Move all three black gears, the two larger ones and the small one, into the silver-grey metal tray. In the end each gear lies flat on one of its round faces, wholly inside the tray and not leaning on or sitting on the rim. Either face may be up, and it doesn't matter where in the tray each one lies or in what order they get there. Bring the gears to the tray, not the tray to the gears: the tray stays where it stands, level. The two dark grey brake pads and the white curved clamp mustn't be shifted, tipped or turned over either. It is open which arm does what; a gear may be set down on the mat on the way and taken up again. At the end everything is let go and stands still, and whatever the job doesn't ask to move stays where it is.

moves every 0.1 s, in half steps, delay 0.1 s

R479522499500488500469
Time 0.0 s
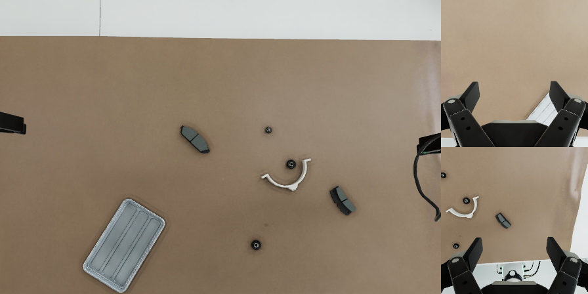C582 R609636265505600496600495496087e605578150 L393647275502600502600498503088e400582154

R460544499501476502469
R435572498501462502471
R419590497502452504486
R412600494502448504500
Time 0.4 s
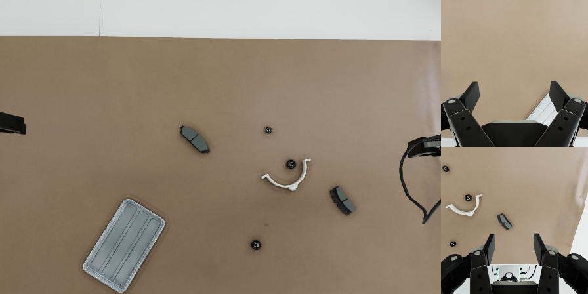C582 R602644266505600496599495511057e604578150 L393647275502600502600498503088e400582154

R411600490503446505500
R412600489503446505500
R412600489503446505500
R412604492503446505500
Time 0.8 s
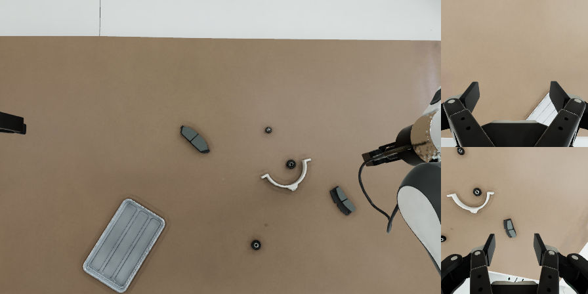C582 R588660265505600497593496537057e602578150 L393647275502600502600498503088e400582154

R412606492501446506500
R412612494502446508500
R413616495502446508500
R414622497502446508500
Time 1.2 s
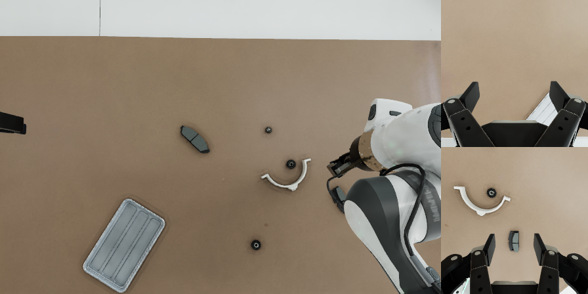C582 R575676265504600499579497561057e600579153 L393647275502600502600498503088e400582154

R414626497499446507500
R421630498499450507500
R429632501499452507500
R452612501501464506500
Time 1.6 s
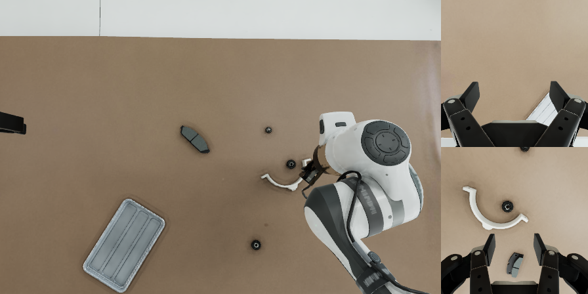C582 R563695264502600499560499580057e597581160 L393647275502600502600498503088e400582154

R470592503500474504500
R487552502502486504500
R495520504504492503500
R499500503503494501500
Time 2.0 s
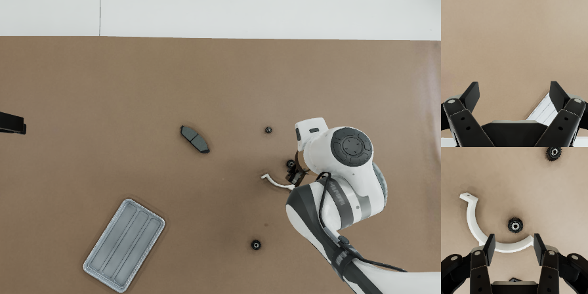C582 R559708264501600499552501585057e595584167 L393647275502600502600498503088e400582154

R500492500
R500492500
R500492500
R500492500
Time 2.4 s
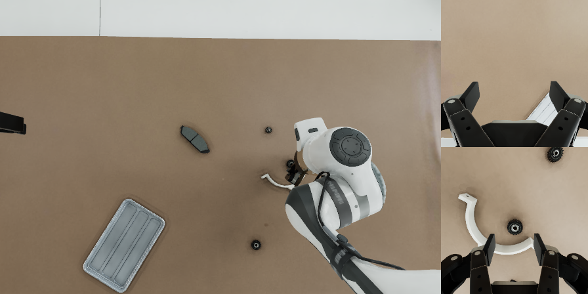C582 R559708264501600499551501586057e595584167 L393647275502600502600498503088e400582154

R502492499
R504492498
R504496498
R505498496
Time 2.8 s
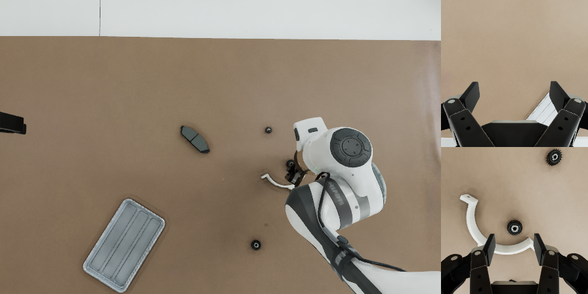C582 R559707265500600500550500586057e595584167 L393647275502600502600498503088e400582154

R505502496
R505502496
R504502498
hold
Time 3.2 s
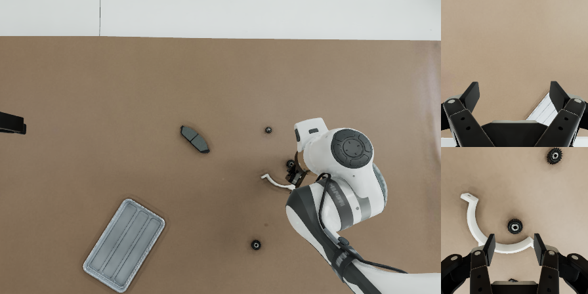C582 R559707264500600500551500586057e595584166 L393647275502600502600498503088e400582154

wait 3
R501518502
R501536502
R503556501
R502570504
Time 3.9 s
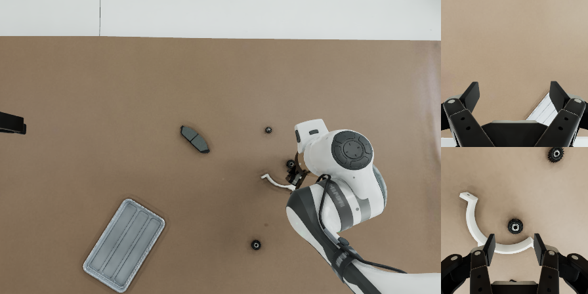C582 R560710263500600500550500586057e595584167 L393647275502600502600498503088e400582154

R499568507
R498562510
R497544512
R497528512
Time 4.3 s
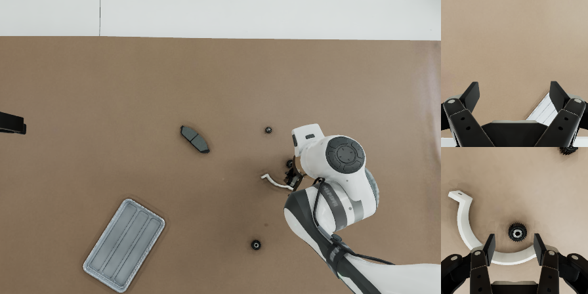C582 R560717263500600500550500587057e595585170 L393647275502600502600498503088e400582154

R499518512
R499512512
R499510512
R499510512
R496510511
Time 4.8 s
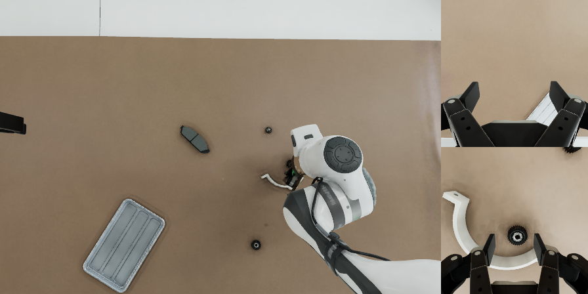C582 R560718263500600500550500587057e594586171 L393647275502600502600498503088e400582154

R496508511
R497504508
R498500505
R499498503500502500460
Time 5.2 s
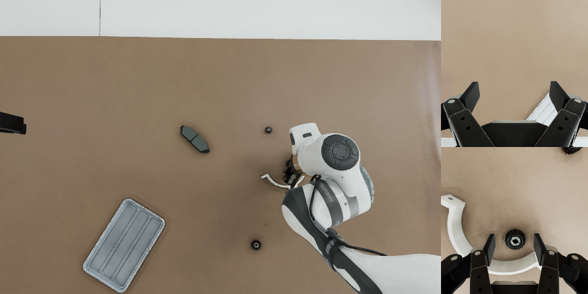C582 R559719264500600500550500586057e594587173 L393647275502600502600498503088e400582154

R502496499500500500460
R501496497500500500460
R500498496500500500462
R500498496500500500472
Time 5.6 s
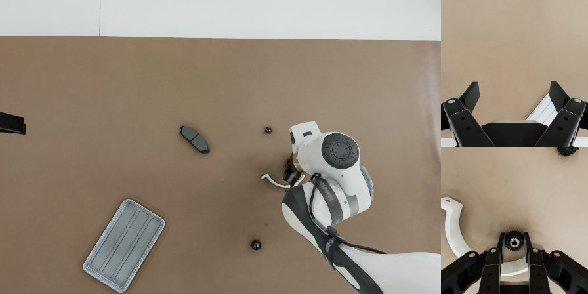C582 R559719265500600500551500586028e594587173 L393647275502600502600498503088e400582154

R500498496500500500473
R500498496500500500473
R500498496
R500498496
R500498496
R500498496
R500498496
R500498496
R500498496
R500498496
R500498496
R502498495
R502498495
R503498496
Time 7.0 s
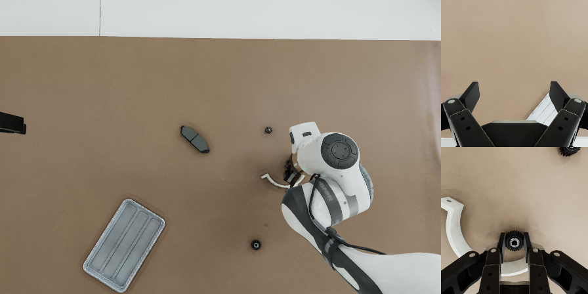C582 R559719264500600500551500586028e594587173 L393647275502600502600498503088e400582154

hold
hold
R498480501
R498462501
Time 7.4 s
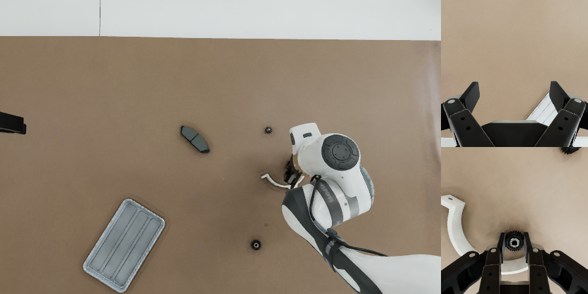C582 R559718264500600500551500586028e594586171 L393647275502600502600498503088e400582154

R484434494
R469410486
R423408469
R382416453
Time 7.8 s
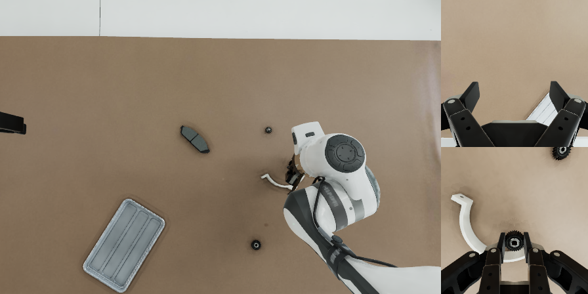C582 R557709263501600501551498586028e594584167 L393647275502600502600498503088e400582154

R346438439
R330460433
R326478435
R329486441
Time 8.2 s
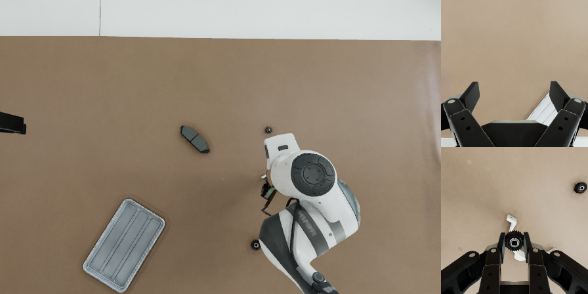C582 R534700252501600502551498586028e591582160 L393647275502600502600498503088e400582154

R331492444
R329500450
R326508453
R325512456
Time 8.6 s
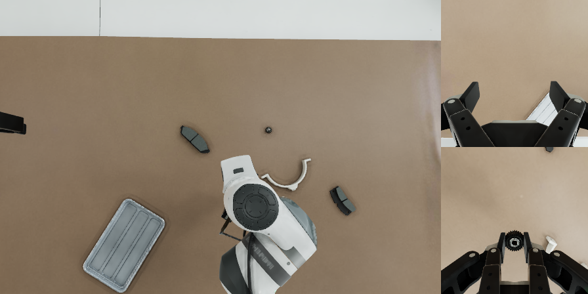C582 R510697240499600502551499586028e586583160 L393647275502600502600498503088e400582154

R322516457
R322518457
R320522458
R317524457
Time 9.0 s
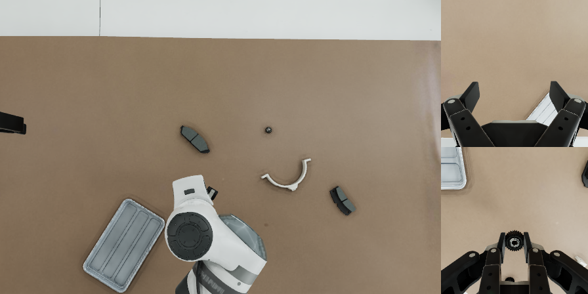C582 R482697228499600502551499586028e575589165 L393647275502600502600498503088e400582154

R317530457
R315536458
R323550461
R332564466
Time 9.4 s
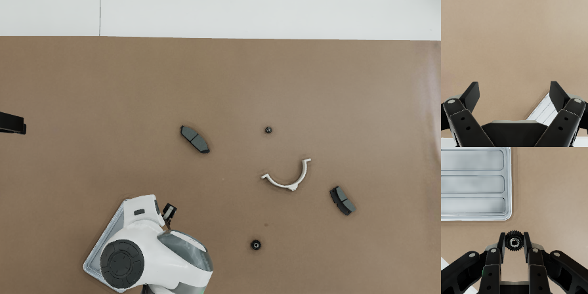C582 R460699219500600502550499586028e564597169 L393647275502600502600498503088e400582154

R371584480
R404598495
R443592512
R468578522
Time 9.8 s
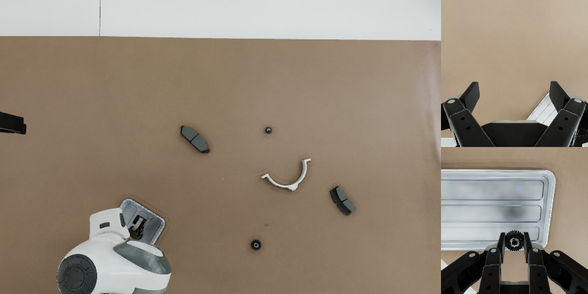C582 R445710213500600500550500586028e553608172 L393647275502600502600498503088e400582154

R478550524
R482528522
R482514518
R483512515
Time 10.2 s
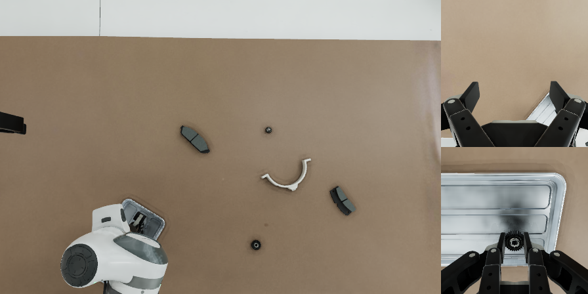C582 R445715214501600499551500586028e551612174 L393647275502600502600498503088e400582154

R484512512
R486514511
R486522511
R488528508
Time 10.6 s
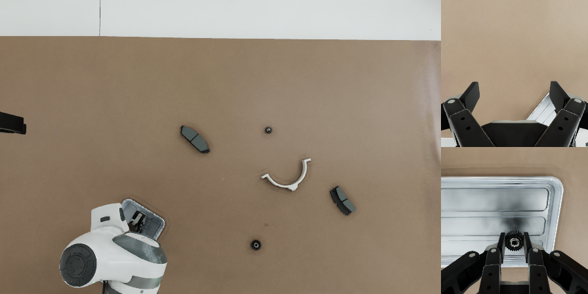C582 R444715215501600500551499586028e550613174 L393647275502600502600498503088e400582154

R489524505498500501515
R493516503500500500515
R495506503501500502515
R496500500501500502507
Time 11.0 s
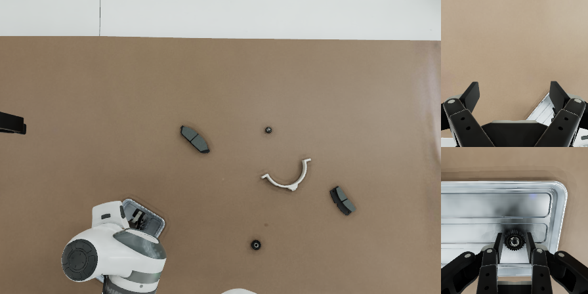C582 R443718216501600500551500586043e549615175 L393647275502600502600498503088e400582154

R497500499
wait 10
R503474501
R503446501
R523408515500500500513
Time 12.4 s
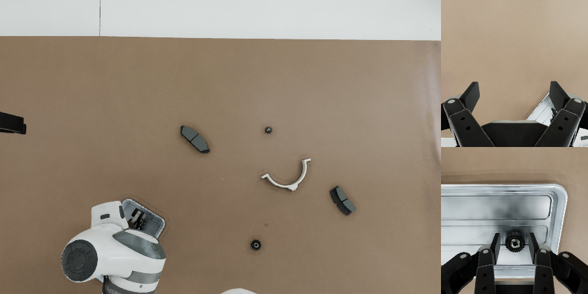C582 R442717216500600500551500586043e550614175 L393647275502600502600498503088e400582154

R544374527499500498513
R588376553496500497512
R622392572495498498500
R647426582492496497500
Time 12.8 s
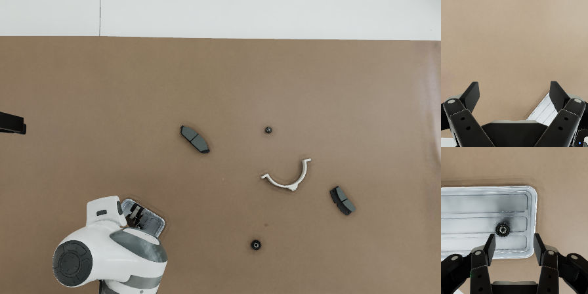C582 R448701225499600504552497585056e556608174 L393647275502600502600498503088e400582154

R663454583490496498500
R664472578490496498500
R661480575491496500500
R654484574492496502500
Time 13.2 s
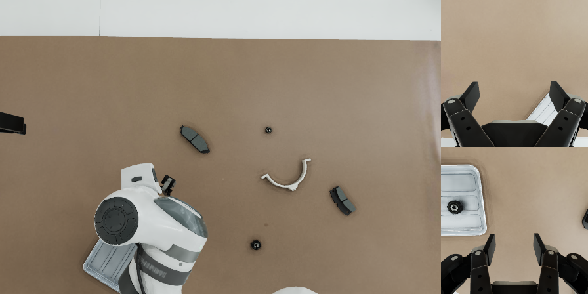C582 R471696242501600503552497585056e567600176 L393647275502600502600498503088e400582154

R652486575495498503500
R649490579495498503500
R650492581495498504500
R647496582495496504500
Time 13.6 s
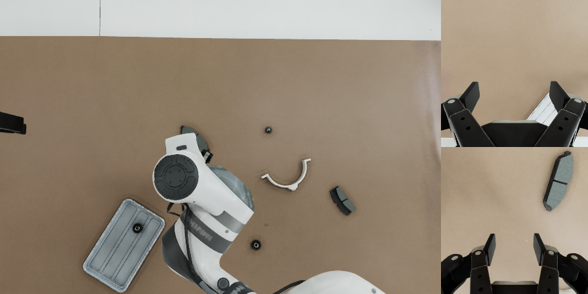C582 R494696257502600502552497585056e576596178 L393647275502600502600498503088e400582154

R645498583494496505500
R642502582494498505500
R640504583494498505500
R636510583496498506500
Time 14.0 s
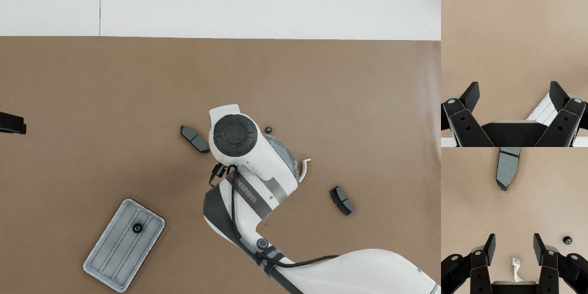C582 R517697273503600502552497585056e583595180 L393647275502600502600498503088e400582154

R632518585496498506500
R615530577495496507500
R598542570495496507500
R563548552495496509500
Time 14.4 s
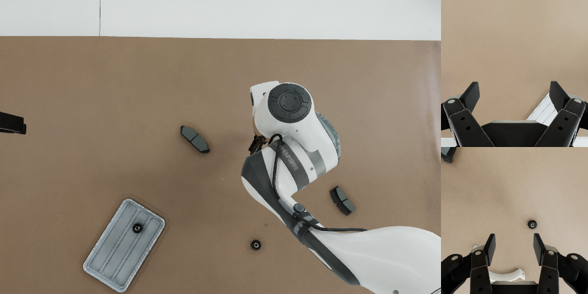C582 R538701286504600502552497586056e588596184 L393647275502600502600498503088e400582154

R533550540495498509500
R506532522495498509500
R493514512495498507500
R488500508496496506500
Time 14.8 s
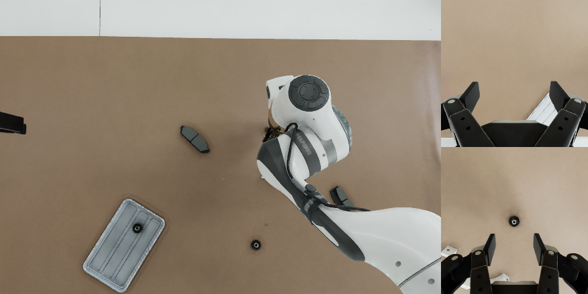C582 R544708290503600501552497585056e589599188 L393647275502600502600498503088e400582154

R488492508497496508500
R489490505496496506500
R490492503496496506500
R492494502496498506500
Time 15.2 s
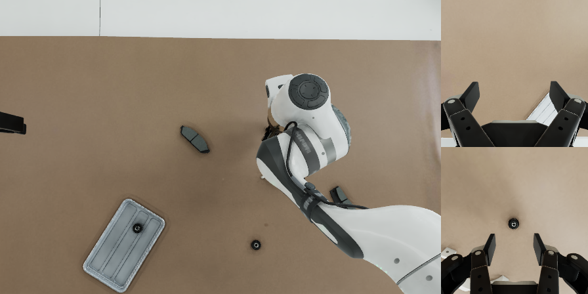C582 R543707291502600501551498586056e589599188 L393647275502600502600498503088e400582154

hold
hold
R504502500
R504502500
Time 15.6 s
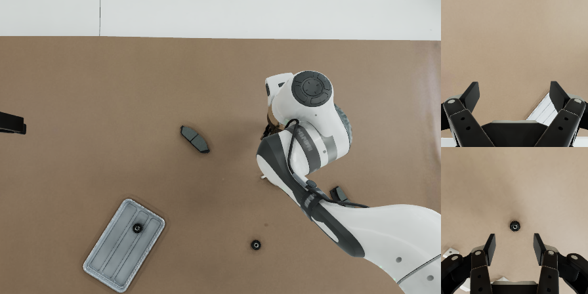C582 R542707291500600500551500586056e589599188 L393647275502600502600498503088e400582154

hold
hold
hold
hold
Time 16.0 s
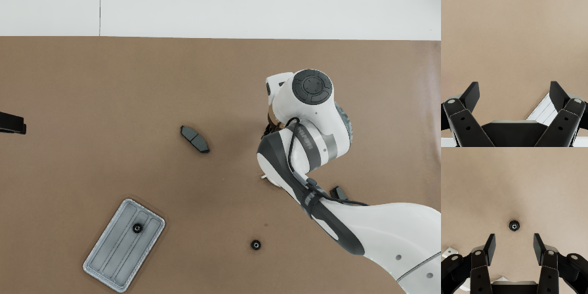C582 R542707291500600500551501586056e589600189 L393647275502600502600498503088e400582154

hold
R499518498
R499536498
R499556498
R498568501
R499564503
R500554504
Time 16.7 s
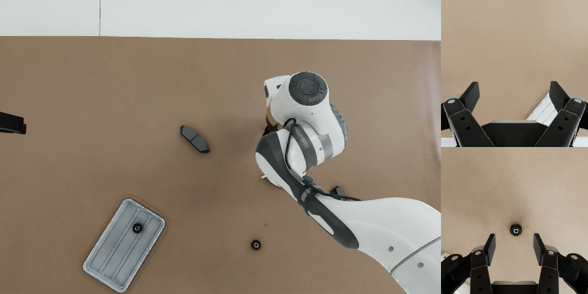C582 R542715290499600497551503586056e589602191 L393647275502600502600498503088e400582154

R502532504
R502514504505500497500
R503504501507500497500
R502500504507500497500
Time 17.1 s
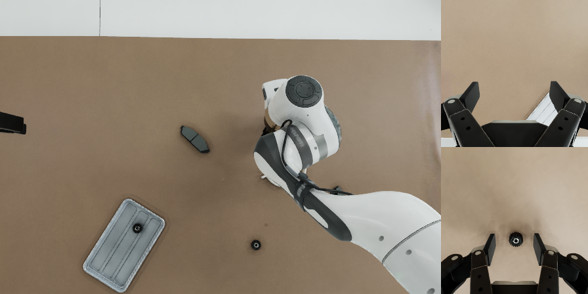C582 R542719290499600497551503586056e589604193 L393647275502600502600498503088e400582154

R502500504507500497500
R503500501507500497500
R504500500505500497500
R505500496
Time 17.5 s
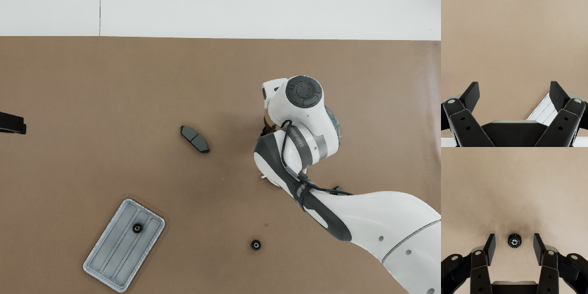C582 R542719291499600499550502586056e588604193 L393647275502600502600498503088e400582154

R506500495
R505496496
R505494496501500497460
R503494496502500499460
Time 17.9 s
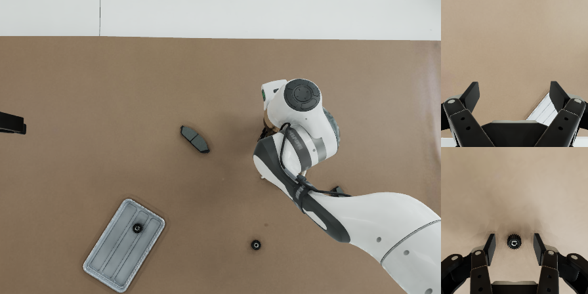C582 R542719291500600500551500586053e588604193 L393647275502600502600498503088e400582154

R501496497500500500460
R501498497500500500463
R500500500500500500477
R500502500500500500481
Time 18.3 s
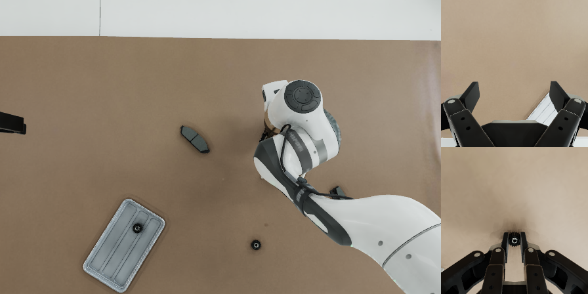C582 R542718290500600500551500586019e588603192 L393647275502600502600498503088e400582154

R498502501500500500481
R499502503500500500481
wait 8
R498484501
R498466501
R485436492
R474410479
R439404443
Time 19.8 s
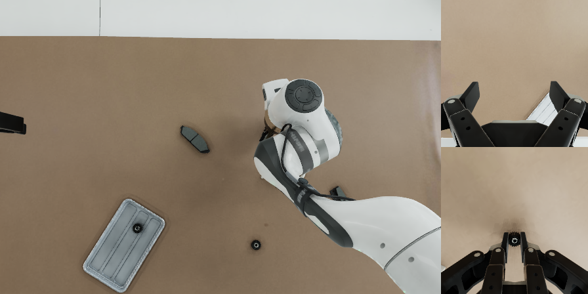C582 R541714291500600502551498586019e588601190 L393647275502600502600498503088e400582154

R407408414
R382432388
R371454371494500501490
R373472366494500501490
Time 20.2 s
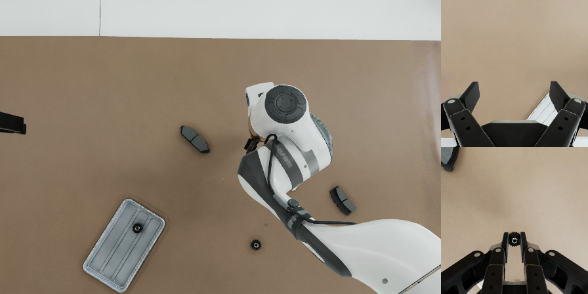C582 R524702280500600503551498586019e585597184 L393647275502600502600498503088e400582154

R377482366494500501490
R381486369
R383488372
R382490375
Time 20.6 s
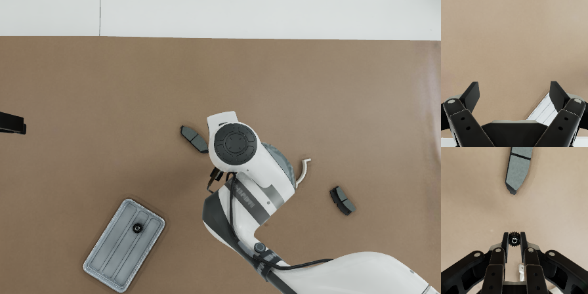C582 R503700262499600501551499586019e579594178 L393647275502600502600498503088e400582154

R383490377
R383492379
R381494382
R378498386
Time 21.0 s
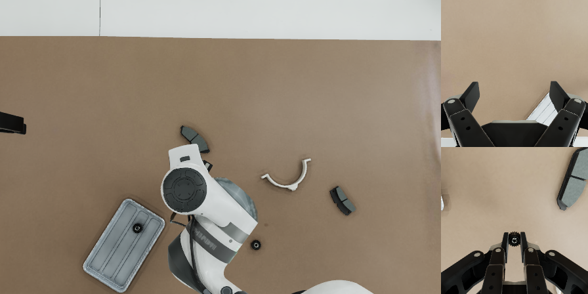C582 R483699243498600502551499586019e574594174 L393647275502600502600498503088e400582154

R372502391
R367508395
R362514398496500495490
R360520399494500496490
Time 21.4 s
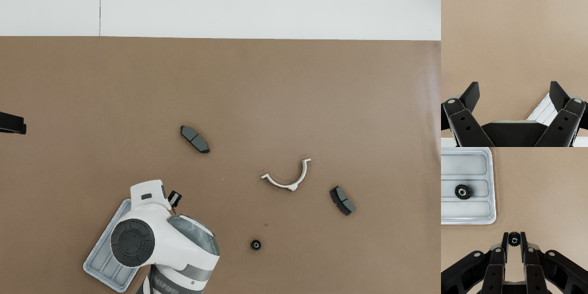C582 R464699225499600502551498586019e566597171 L393647275502600502600498503088e400582154

R356524401494500496490
R364538408
R370548414
R401568439
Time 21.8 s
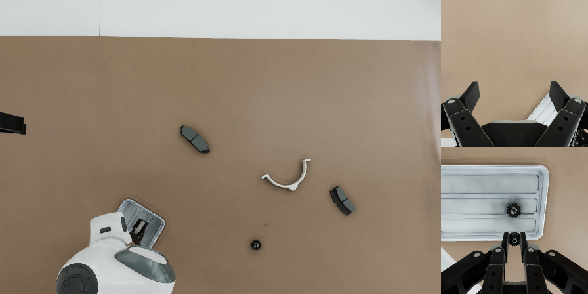C582 R445703209499600502550499586019e555605170 L393647275502600502600498503088e400582154

R428580462
R461574488
R480560505
R487534511
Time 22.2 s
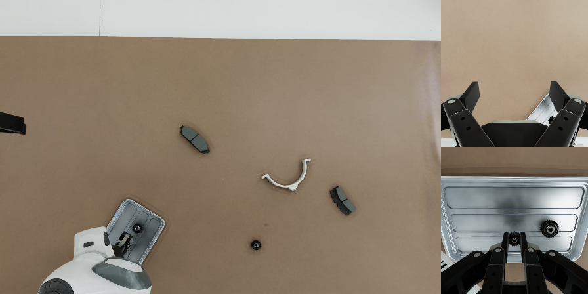C582 R437715203501600500550499586019e547614170 L393647275502600502600498503088e400582154

R489514510
R489500505
R488496503
R490498503
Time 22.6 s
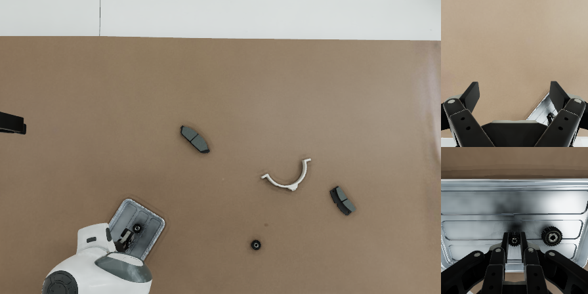C582 R437716204501600500551499586019e546616171 L393647275502600502600498503088e400582154

R492500502
R494508501
R495516498
R496516497498500501515
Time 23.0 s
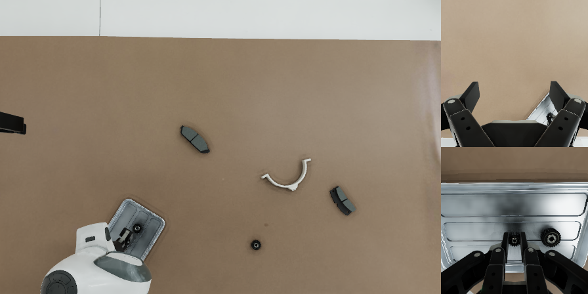C582 R436716204500600500551499586019e546616171 L393647275502600502600498503088e400582154

R496512497500500500515
R496506500500500500515
R496502500500500500506
hold
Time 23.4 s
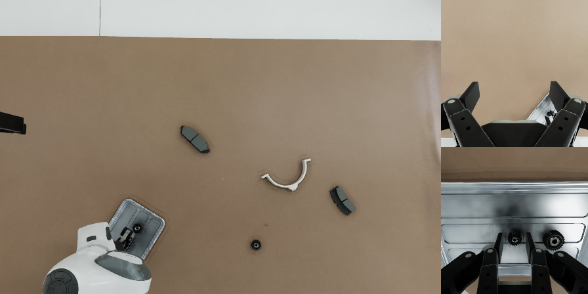C582 R436718204501600500551500586034e546617171 L393647275502600502600498503088e400582154

hold
hold
hold
hold
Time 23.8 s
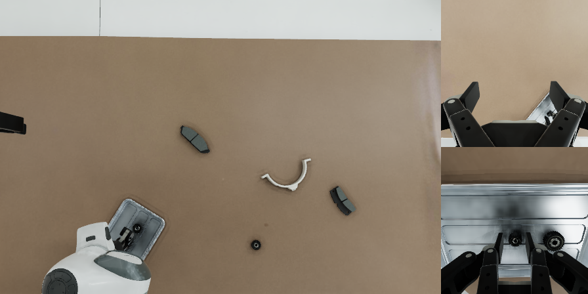C582 R436718204500600500551500586034e545617171 L393647275502600502600498503088e400582154

hold
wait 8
R504472500
R504446500
R524406499501500502522
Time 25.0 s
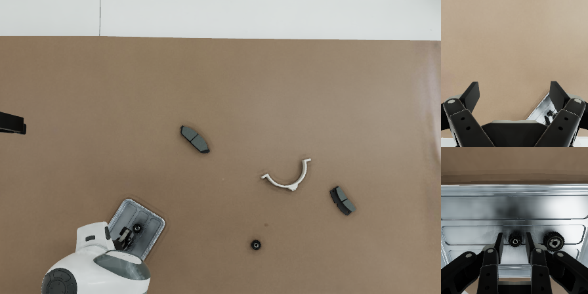C582 R435717204501600500551499586034e546616171 L393647275502600502600498503088e400582154

R547376497502498504522
R598380492500498504520
R650398488500498504508
R693436485
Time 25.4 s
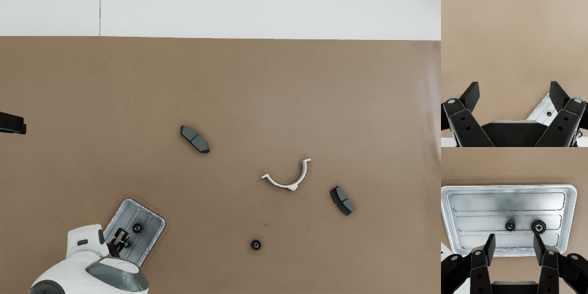C582 R440700206499600503552498586056e553607168 L393647275502600502600498503088e400582154

R714462483498498505500
R724486480499498507500
R725496478502498508500
R725504478503498507500
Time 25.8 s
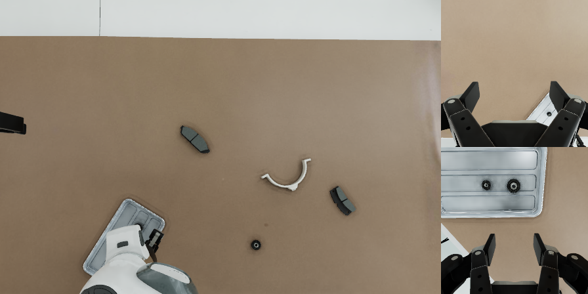C582 R470695206497600502551500586056e573588159 L393647275502600502600498503088e400582154

R720506478504500509500
R718508481504500509500
R716512487505500511500
R713516490507502510500
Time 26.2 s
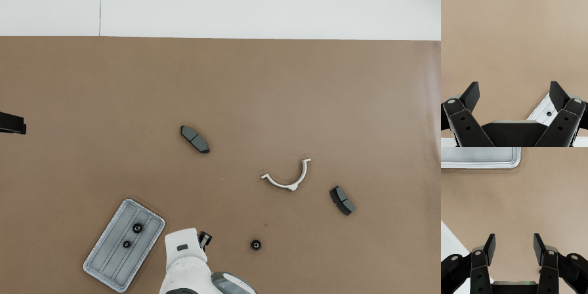C582 R494697205496600502550500587056e587580147 L393647275502600502600498503088e400582154

R711522491508502512500
R692528492508502512500
R673534490508502512500
R629540491507502510500
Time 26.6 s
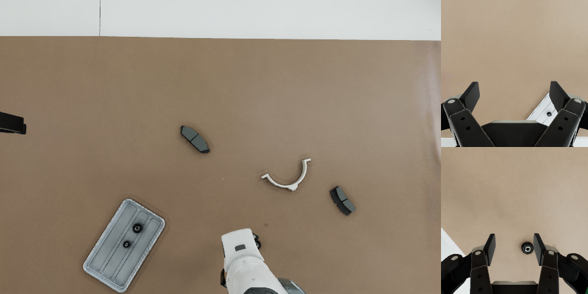C582 R520701205494600504550500587056e598577134 L393647275502600502600498503088e400582154

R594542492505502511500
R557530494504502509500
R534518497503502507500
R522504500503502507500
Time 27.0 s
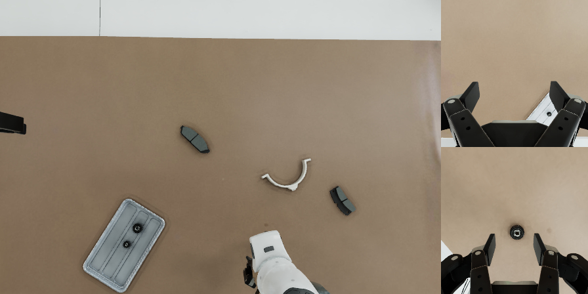C582 R529706204492600505550499587056e603577130 L393647275502600502600498503088e400582154

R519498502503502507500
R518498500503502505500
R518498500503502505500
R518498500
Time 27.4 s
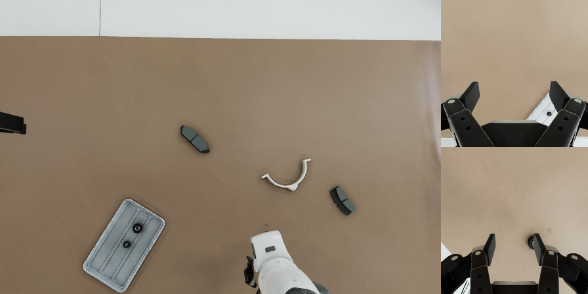C582 R530707204491599505550500586056e603577129 L393647275502600502600498503088e400582154

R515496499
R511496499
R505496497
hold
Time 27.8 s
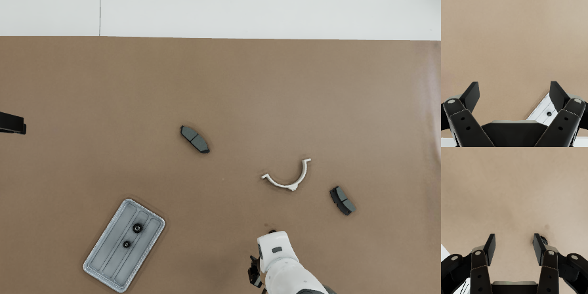C582 R532706204490599507551500586056e604577127 L393647275502600502600498503088e400582154

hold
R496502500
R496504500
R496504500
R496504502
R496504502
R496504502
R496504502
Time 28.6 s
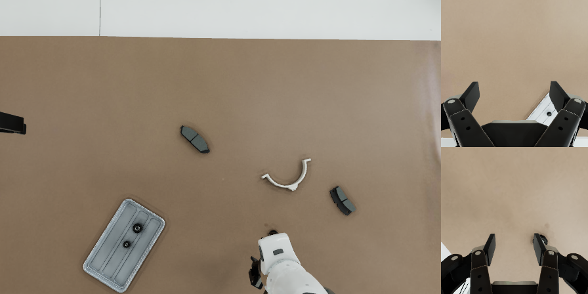C582 R532706204490599507551499586056e604577126 L393647275502600502600498503088e400582154

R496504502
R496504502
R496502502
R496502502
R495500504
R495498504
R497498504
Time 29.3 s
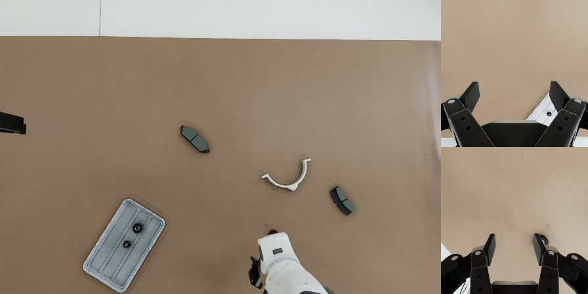C582 R532706204490599506551500586056e604577127 L393647275502600502600498503088e400582154

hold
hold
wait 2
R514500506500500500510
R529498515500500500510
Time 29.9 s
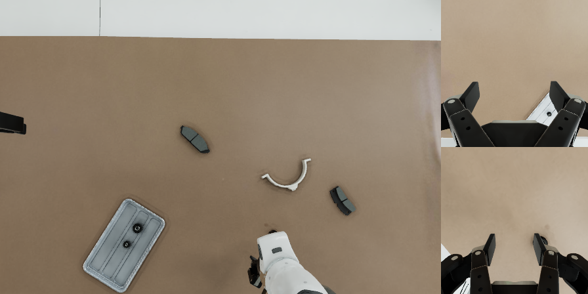C582 R532706204490599506551500586057e604577127 L393647275502600502600498503088e400582154

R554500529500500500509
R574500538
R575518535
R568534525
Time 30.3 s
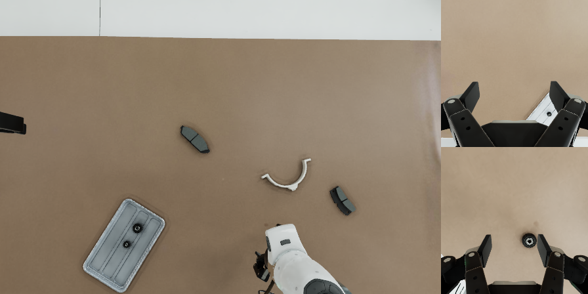C582 R540707211490599506552500585066e604577129 L393647275502600502600498503088e400582154

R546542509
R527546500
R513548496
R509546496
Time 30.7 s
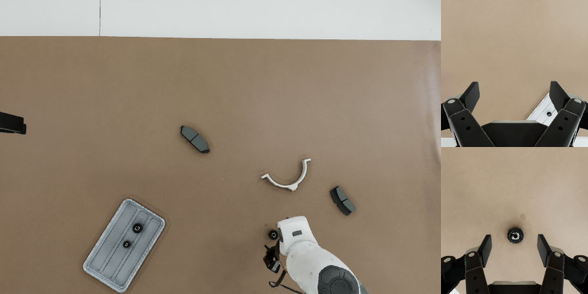C582 R543712212490599506552500585066e603576132 L393647275502600502600498503088e400582154

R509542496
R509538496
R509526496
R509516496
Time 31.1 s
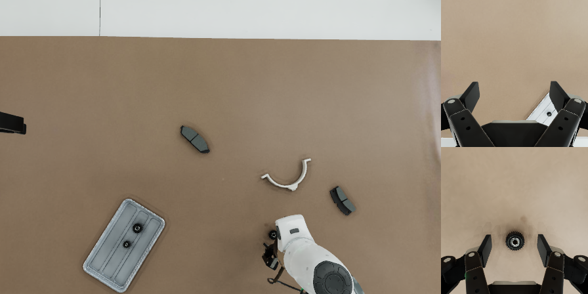C582 R543717212490599506552501585066e601577136 L393647275502600502600498503088e400582154

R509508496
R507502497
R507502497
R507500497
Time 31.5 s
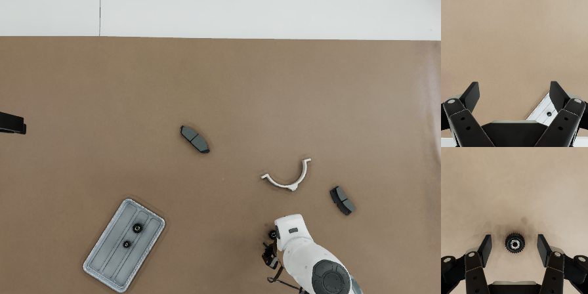C582 R544718212490599506551500586066e600577137 L393647275502600502600498503088e400582154

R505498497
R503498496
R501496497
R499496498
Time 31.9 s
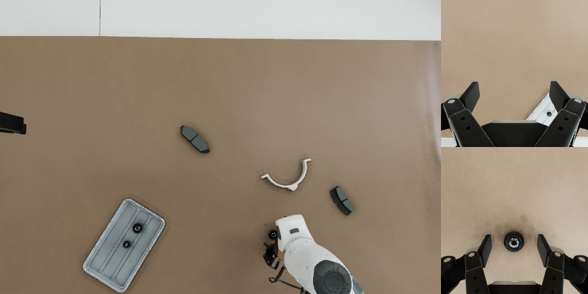C582 R544719211490599506551500586066e600577137 L393647275502600502600498503088e400582154

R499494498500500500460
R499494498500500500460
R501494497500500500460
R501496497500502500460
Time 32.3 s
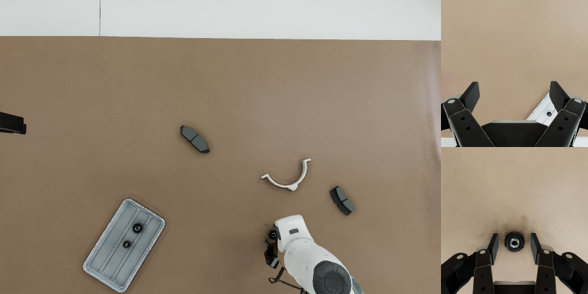C582 R544719211490599506550500586033e600577137 L393647275502600502600498503088e400582154

R501498497500502500467
R501498497500502500473
R501500497500502500473
R500500500500502500473
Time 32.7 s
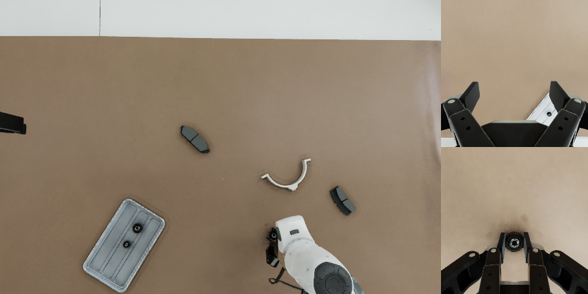C582 R544718211490599507550500586028e601577136 L393647275502600502600498503088e400582154

R500500500
hold
hold
hold
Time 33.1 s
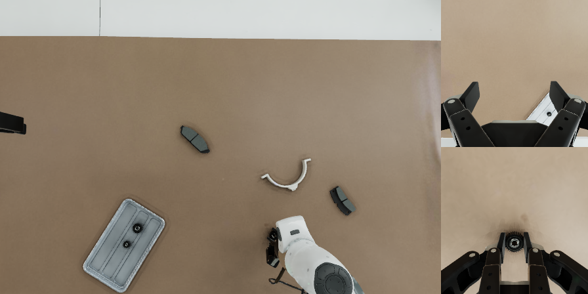C582 R544718211490599507551500586028e601576136 L393647275502600502600498503088e400582154

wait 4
R499480498
R497462499
R480430496
R462404494
R413402486
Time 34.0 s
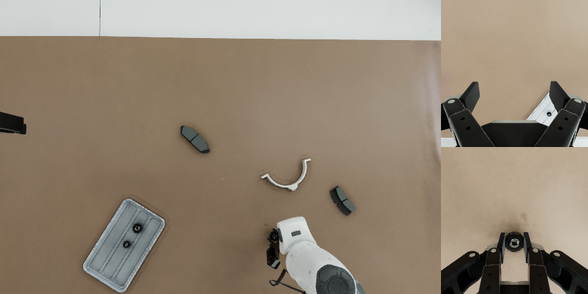C582 R543712211490599506551500586028e603576132 L393647275502600502600498503088e400582154

R370412479
R336440473
R317466471
R309488473493498499490
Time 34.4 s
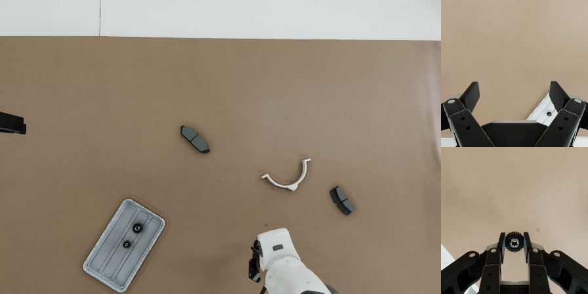C582 R524698206489599510552497586028e603577128 L393647275502600502600498503088e400582154

R301504479490498498490
R295516481488498499490
R292522483488498499490
R288526480488500499490
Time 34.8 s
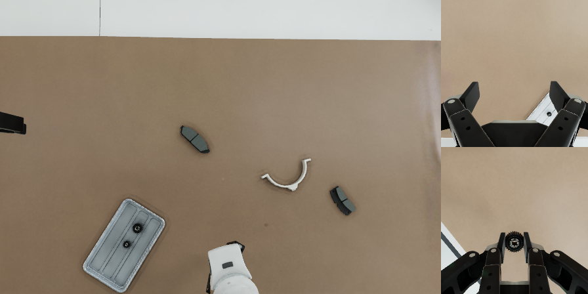C582 R498695201489599511551496586028e593578137 L393647275502600502600498503088e400582154

R287528479488500499490
R285530478488500499490
R285532478488500499490
R285538478488500499490
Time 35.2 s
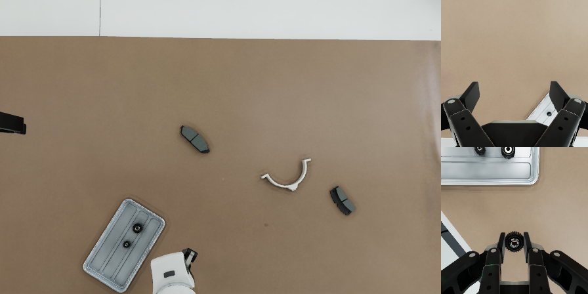C582 R467696196489599511551496586028e577585153 L393647275502600502600498503088e400582154

R287544477488500499490
R295560480488500499490
R304576481490500498490
R344600491492502497490
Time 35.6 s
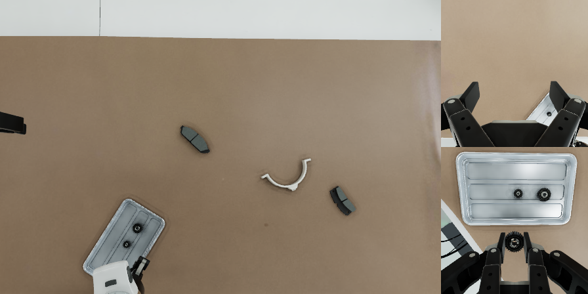C582 R440699192488599509550498586028e560597162 L393647275502600502600498503088e400582154

R383618497492502497490
R426612503492502497490
R457598508494500496490
R475566508
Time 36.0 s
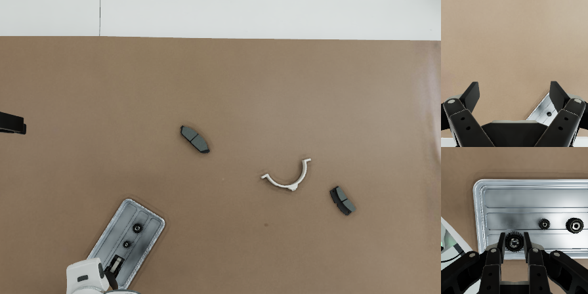C582 R431711191490599508551499586028e550607166 L393647275502600502600498503088e400582154

R481540507
R483526502
R487524500
R488526499
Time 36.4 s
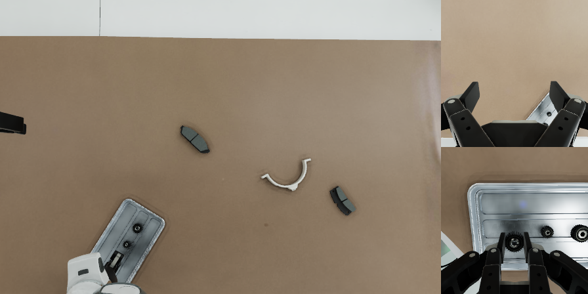C582 R430712192490599508551499586028e548610167 L393647275502600502600498503088e400582154

R490530498
R490536498
R491538500
R491528500498500501515
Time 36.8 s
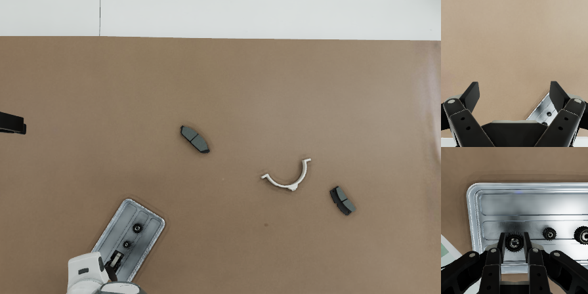C582 R429717191491599507551499586028e547612167 L393647275502600502600498503088e400582154

R492514502499500503515
R492504502499500503515
R492500502499500503507
R494500501
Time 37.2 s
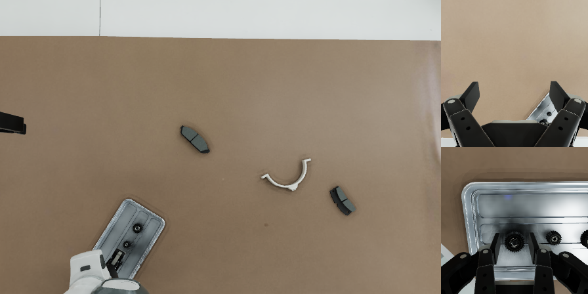C582 R429718192491599506551499586043e546613168 L393647275502600502600498503088e400582154

R496502500
R496502500
R496502500
R497502499
hold
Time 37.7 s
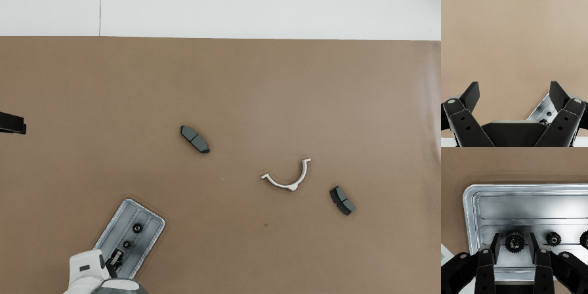C582 R428718192490599506551500586043e546613168 L393647275502600502600498503088e400582154

hold
hold
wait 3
R500472500
R500444500
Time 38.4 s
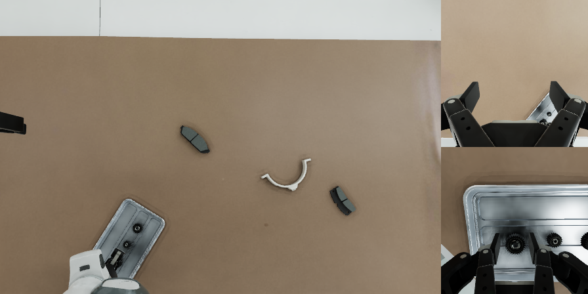C582 R428718192490599506551500586043e546613168 L393647275502600502600498503088e400582154

R508396498500500500540
R520358495499498498540
R554350492498498496540
R583358493497498495530
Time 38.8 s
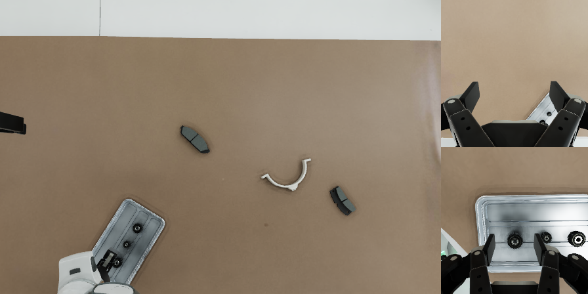C582 R426703193487599507551500586069e549609166 L393647275502600502600498503088e400582154

R599404494497498495518
R606446493497498493507
R588482489497498493500
R566500484497498495500
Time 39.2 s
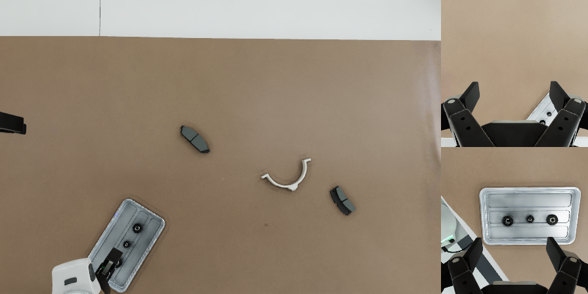C582 R435690195488599507551500586087e556600164 L393647275502600502600498503088e400582154

R543504484
R529504482
R525500483
R524498486
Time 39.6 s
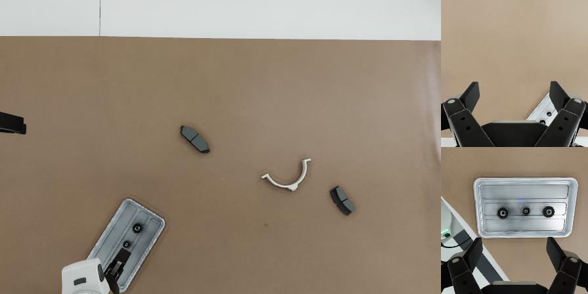C582 R438691194489599507551500586087e559598163 L393647275502600502600498503088e400582154

R522494490
R519494493
R512496497
R504500498
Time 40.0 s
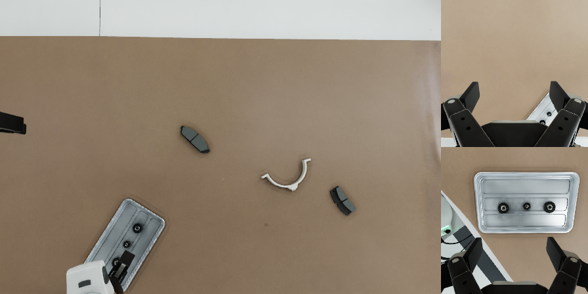C582 R441690193489599506551500586087e561596163 L393647275502600502600498503088e400582154

hold
R496504500
R495504503
R495502503
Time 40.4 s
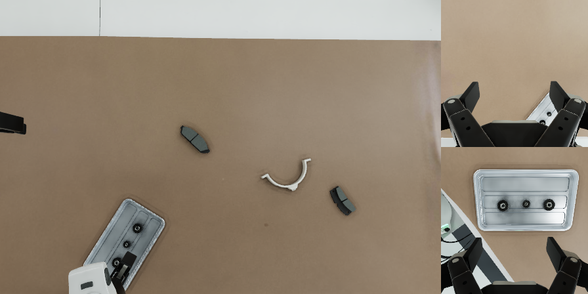C582 R441690192489599506550500586087e561595162 L393647275502600502600498503088e400582154

R495502503
R494502501
R494502501
R494502501
R494502501
R494502501
R494502501
R494502501
R494500501
R496498502
hold
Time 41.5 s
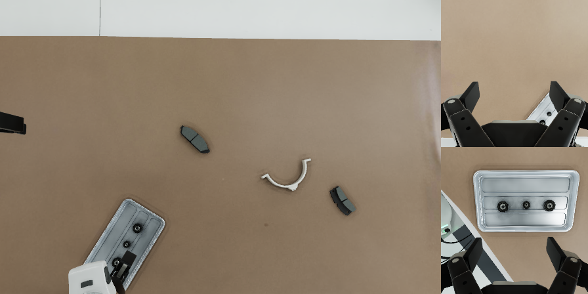C582 R441690193489599506551500586087e561596163 L393647275502600502600498503088e400582154

hold
hold
hold
hold
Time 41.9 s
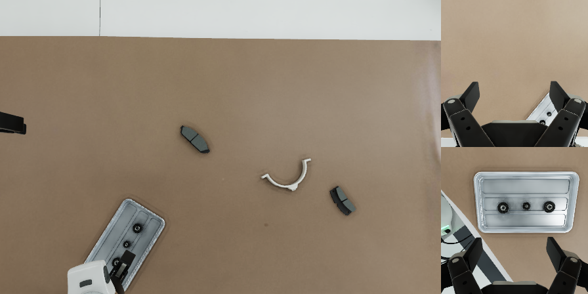C582 R440690193489599506551500586087e561596163 L393647275502600502600498503088e400582154

hold
hold
hold
hold
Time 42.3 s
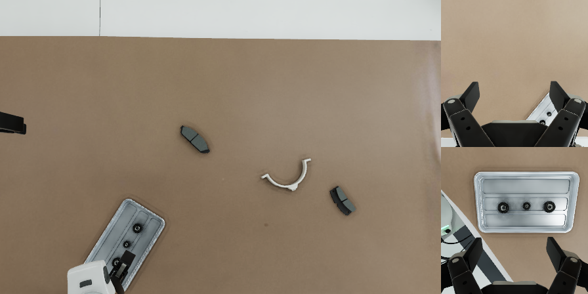C582 R440690193489599506550500586087e561596163 L393647275502600502600498503088e400582154

hold
hold
hold
hold
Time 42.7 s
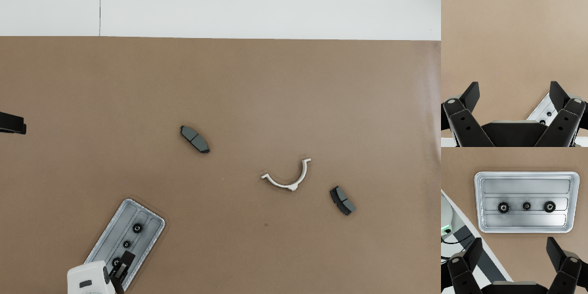C582 R440690193489599506550500586087e561596163 L393647275502600502600498503088e400582154

hold
hold
hold
hold
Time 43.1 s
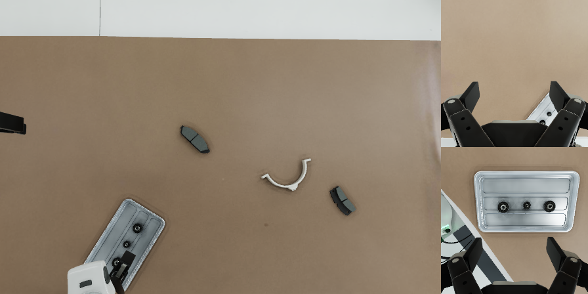C582 R441690193489599506550500586087e561596163 L393647275502600502600498503088e400582154

done
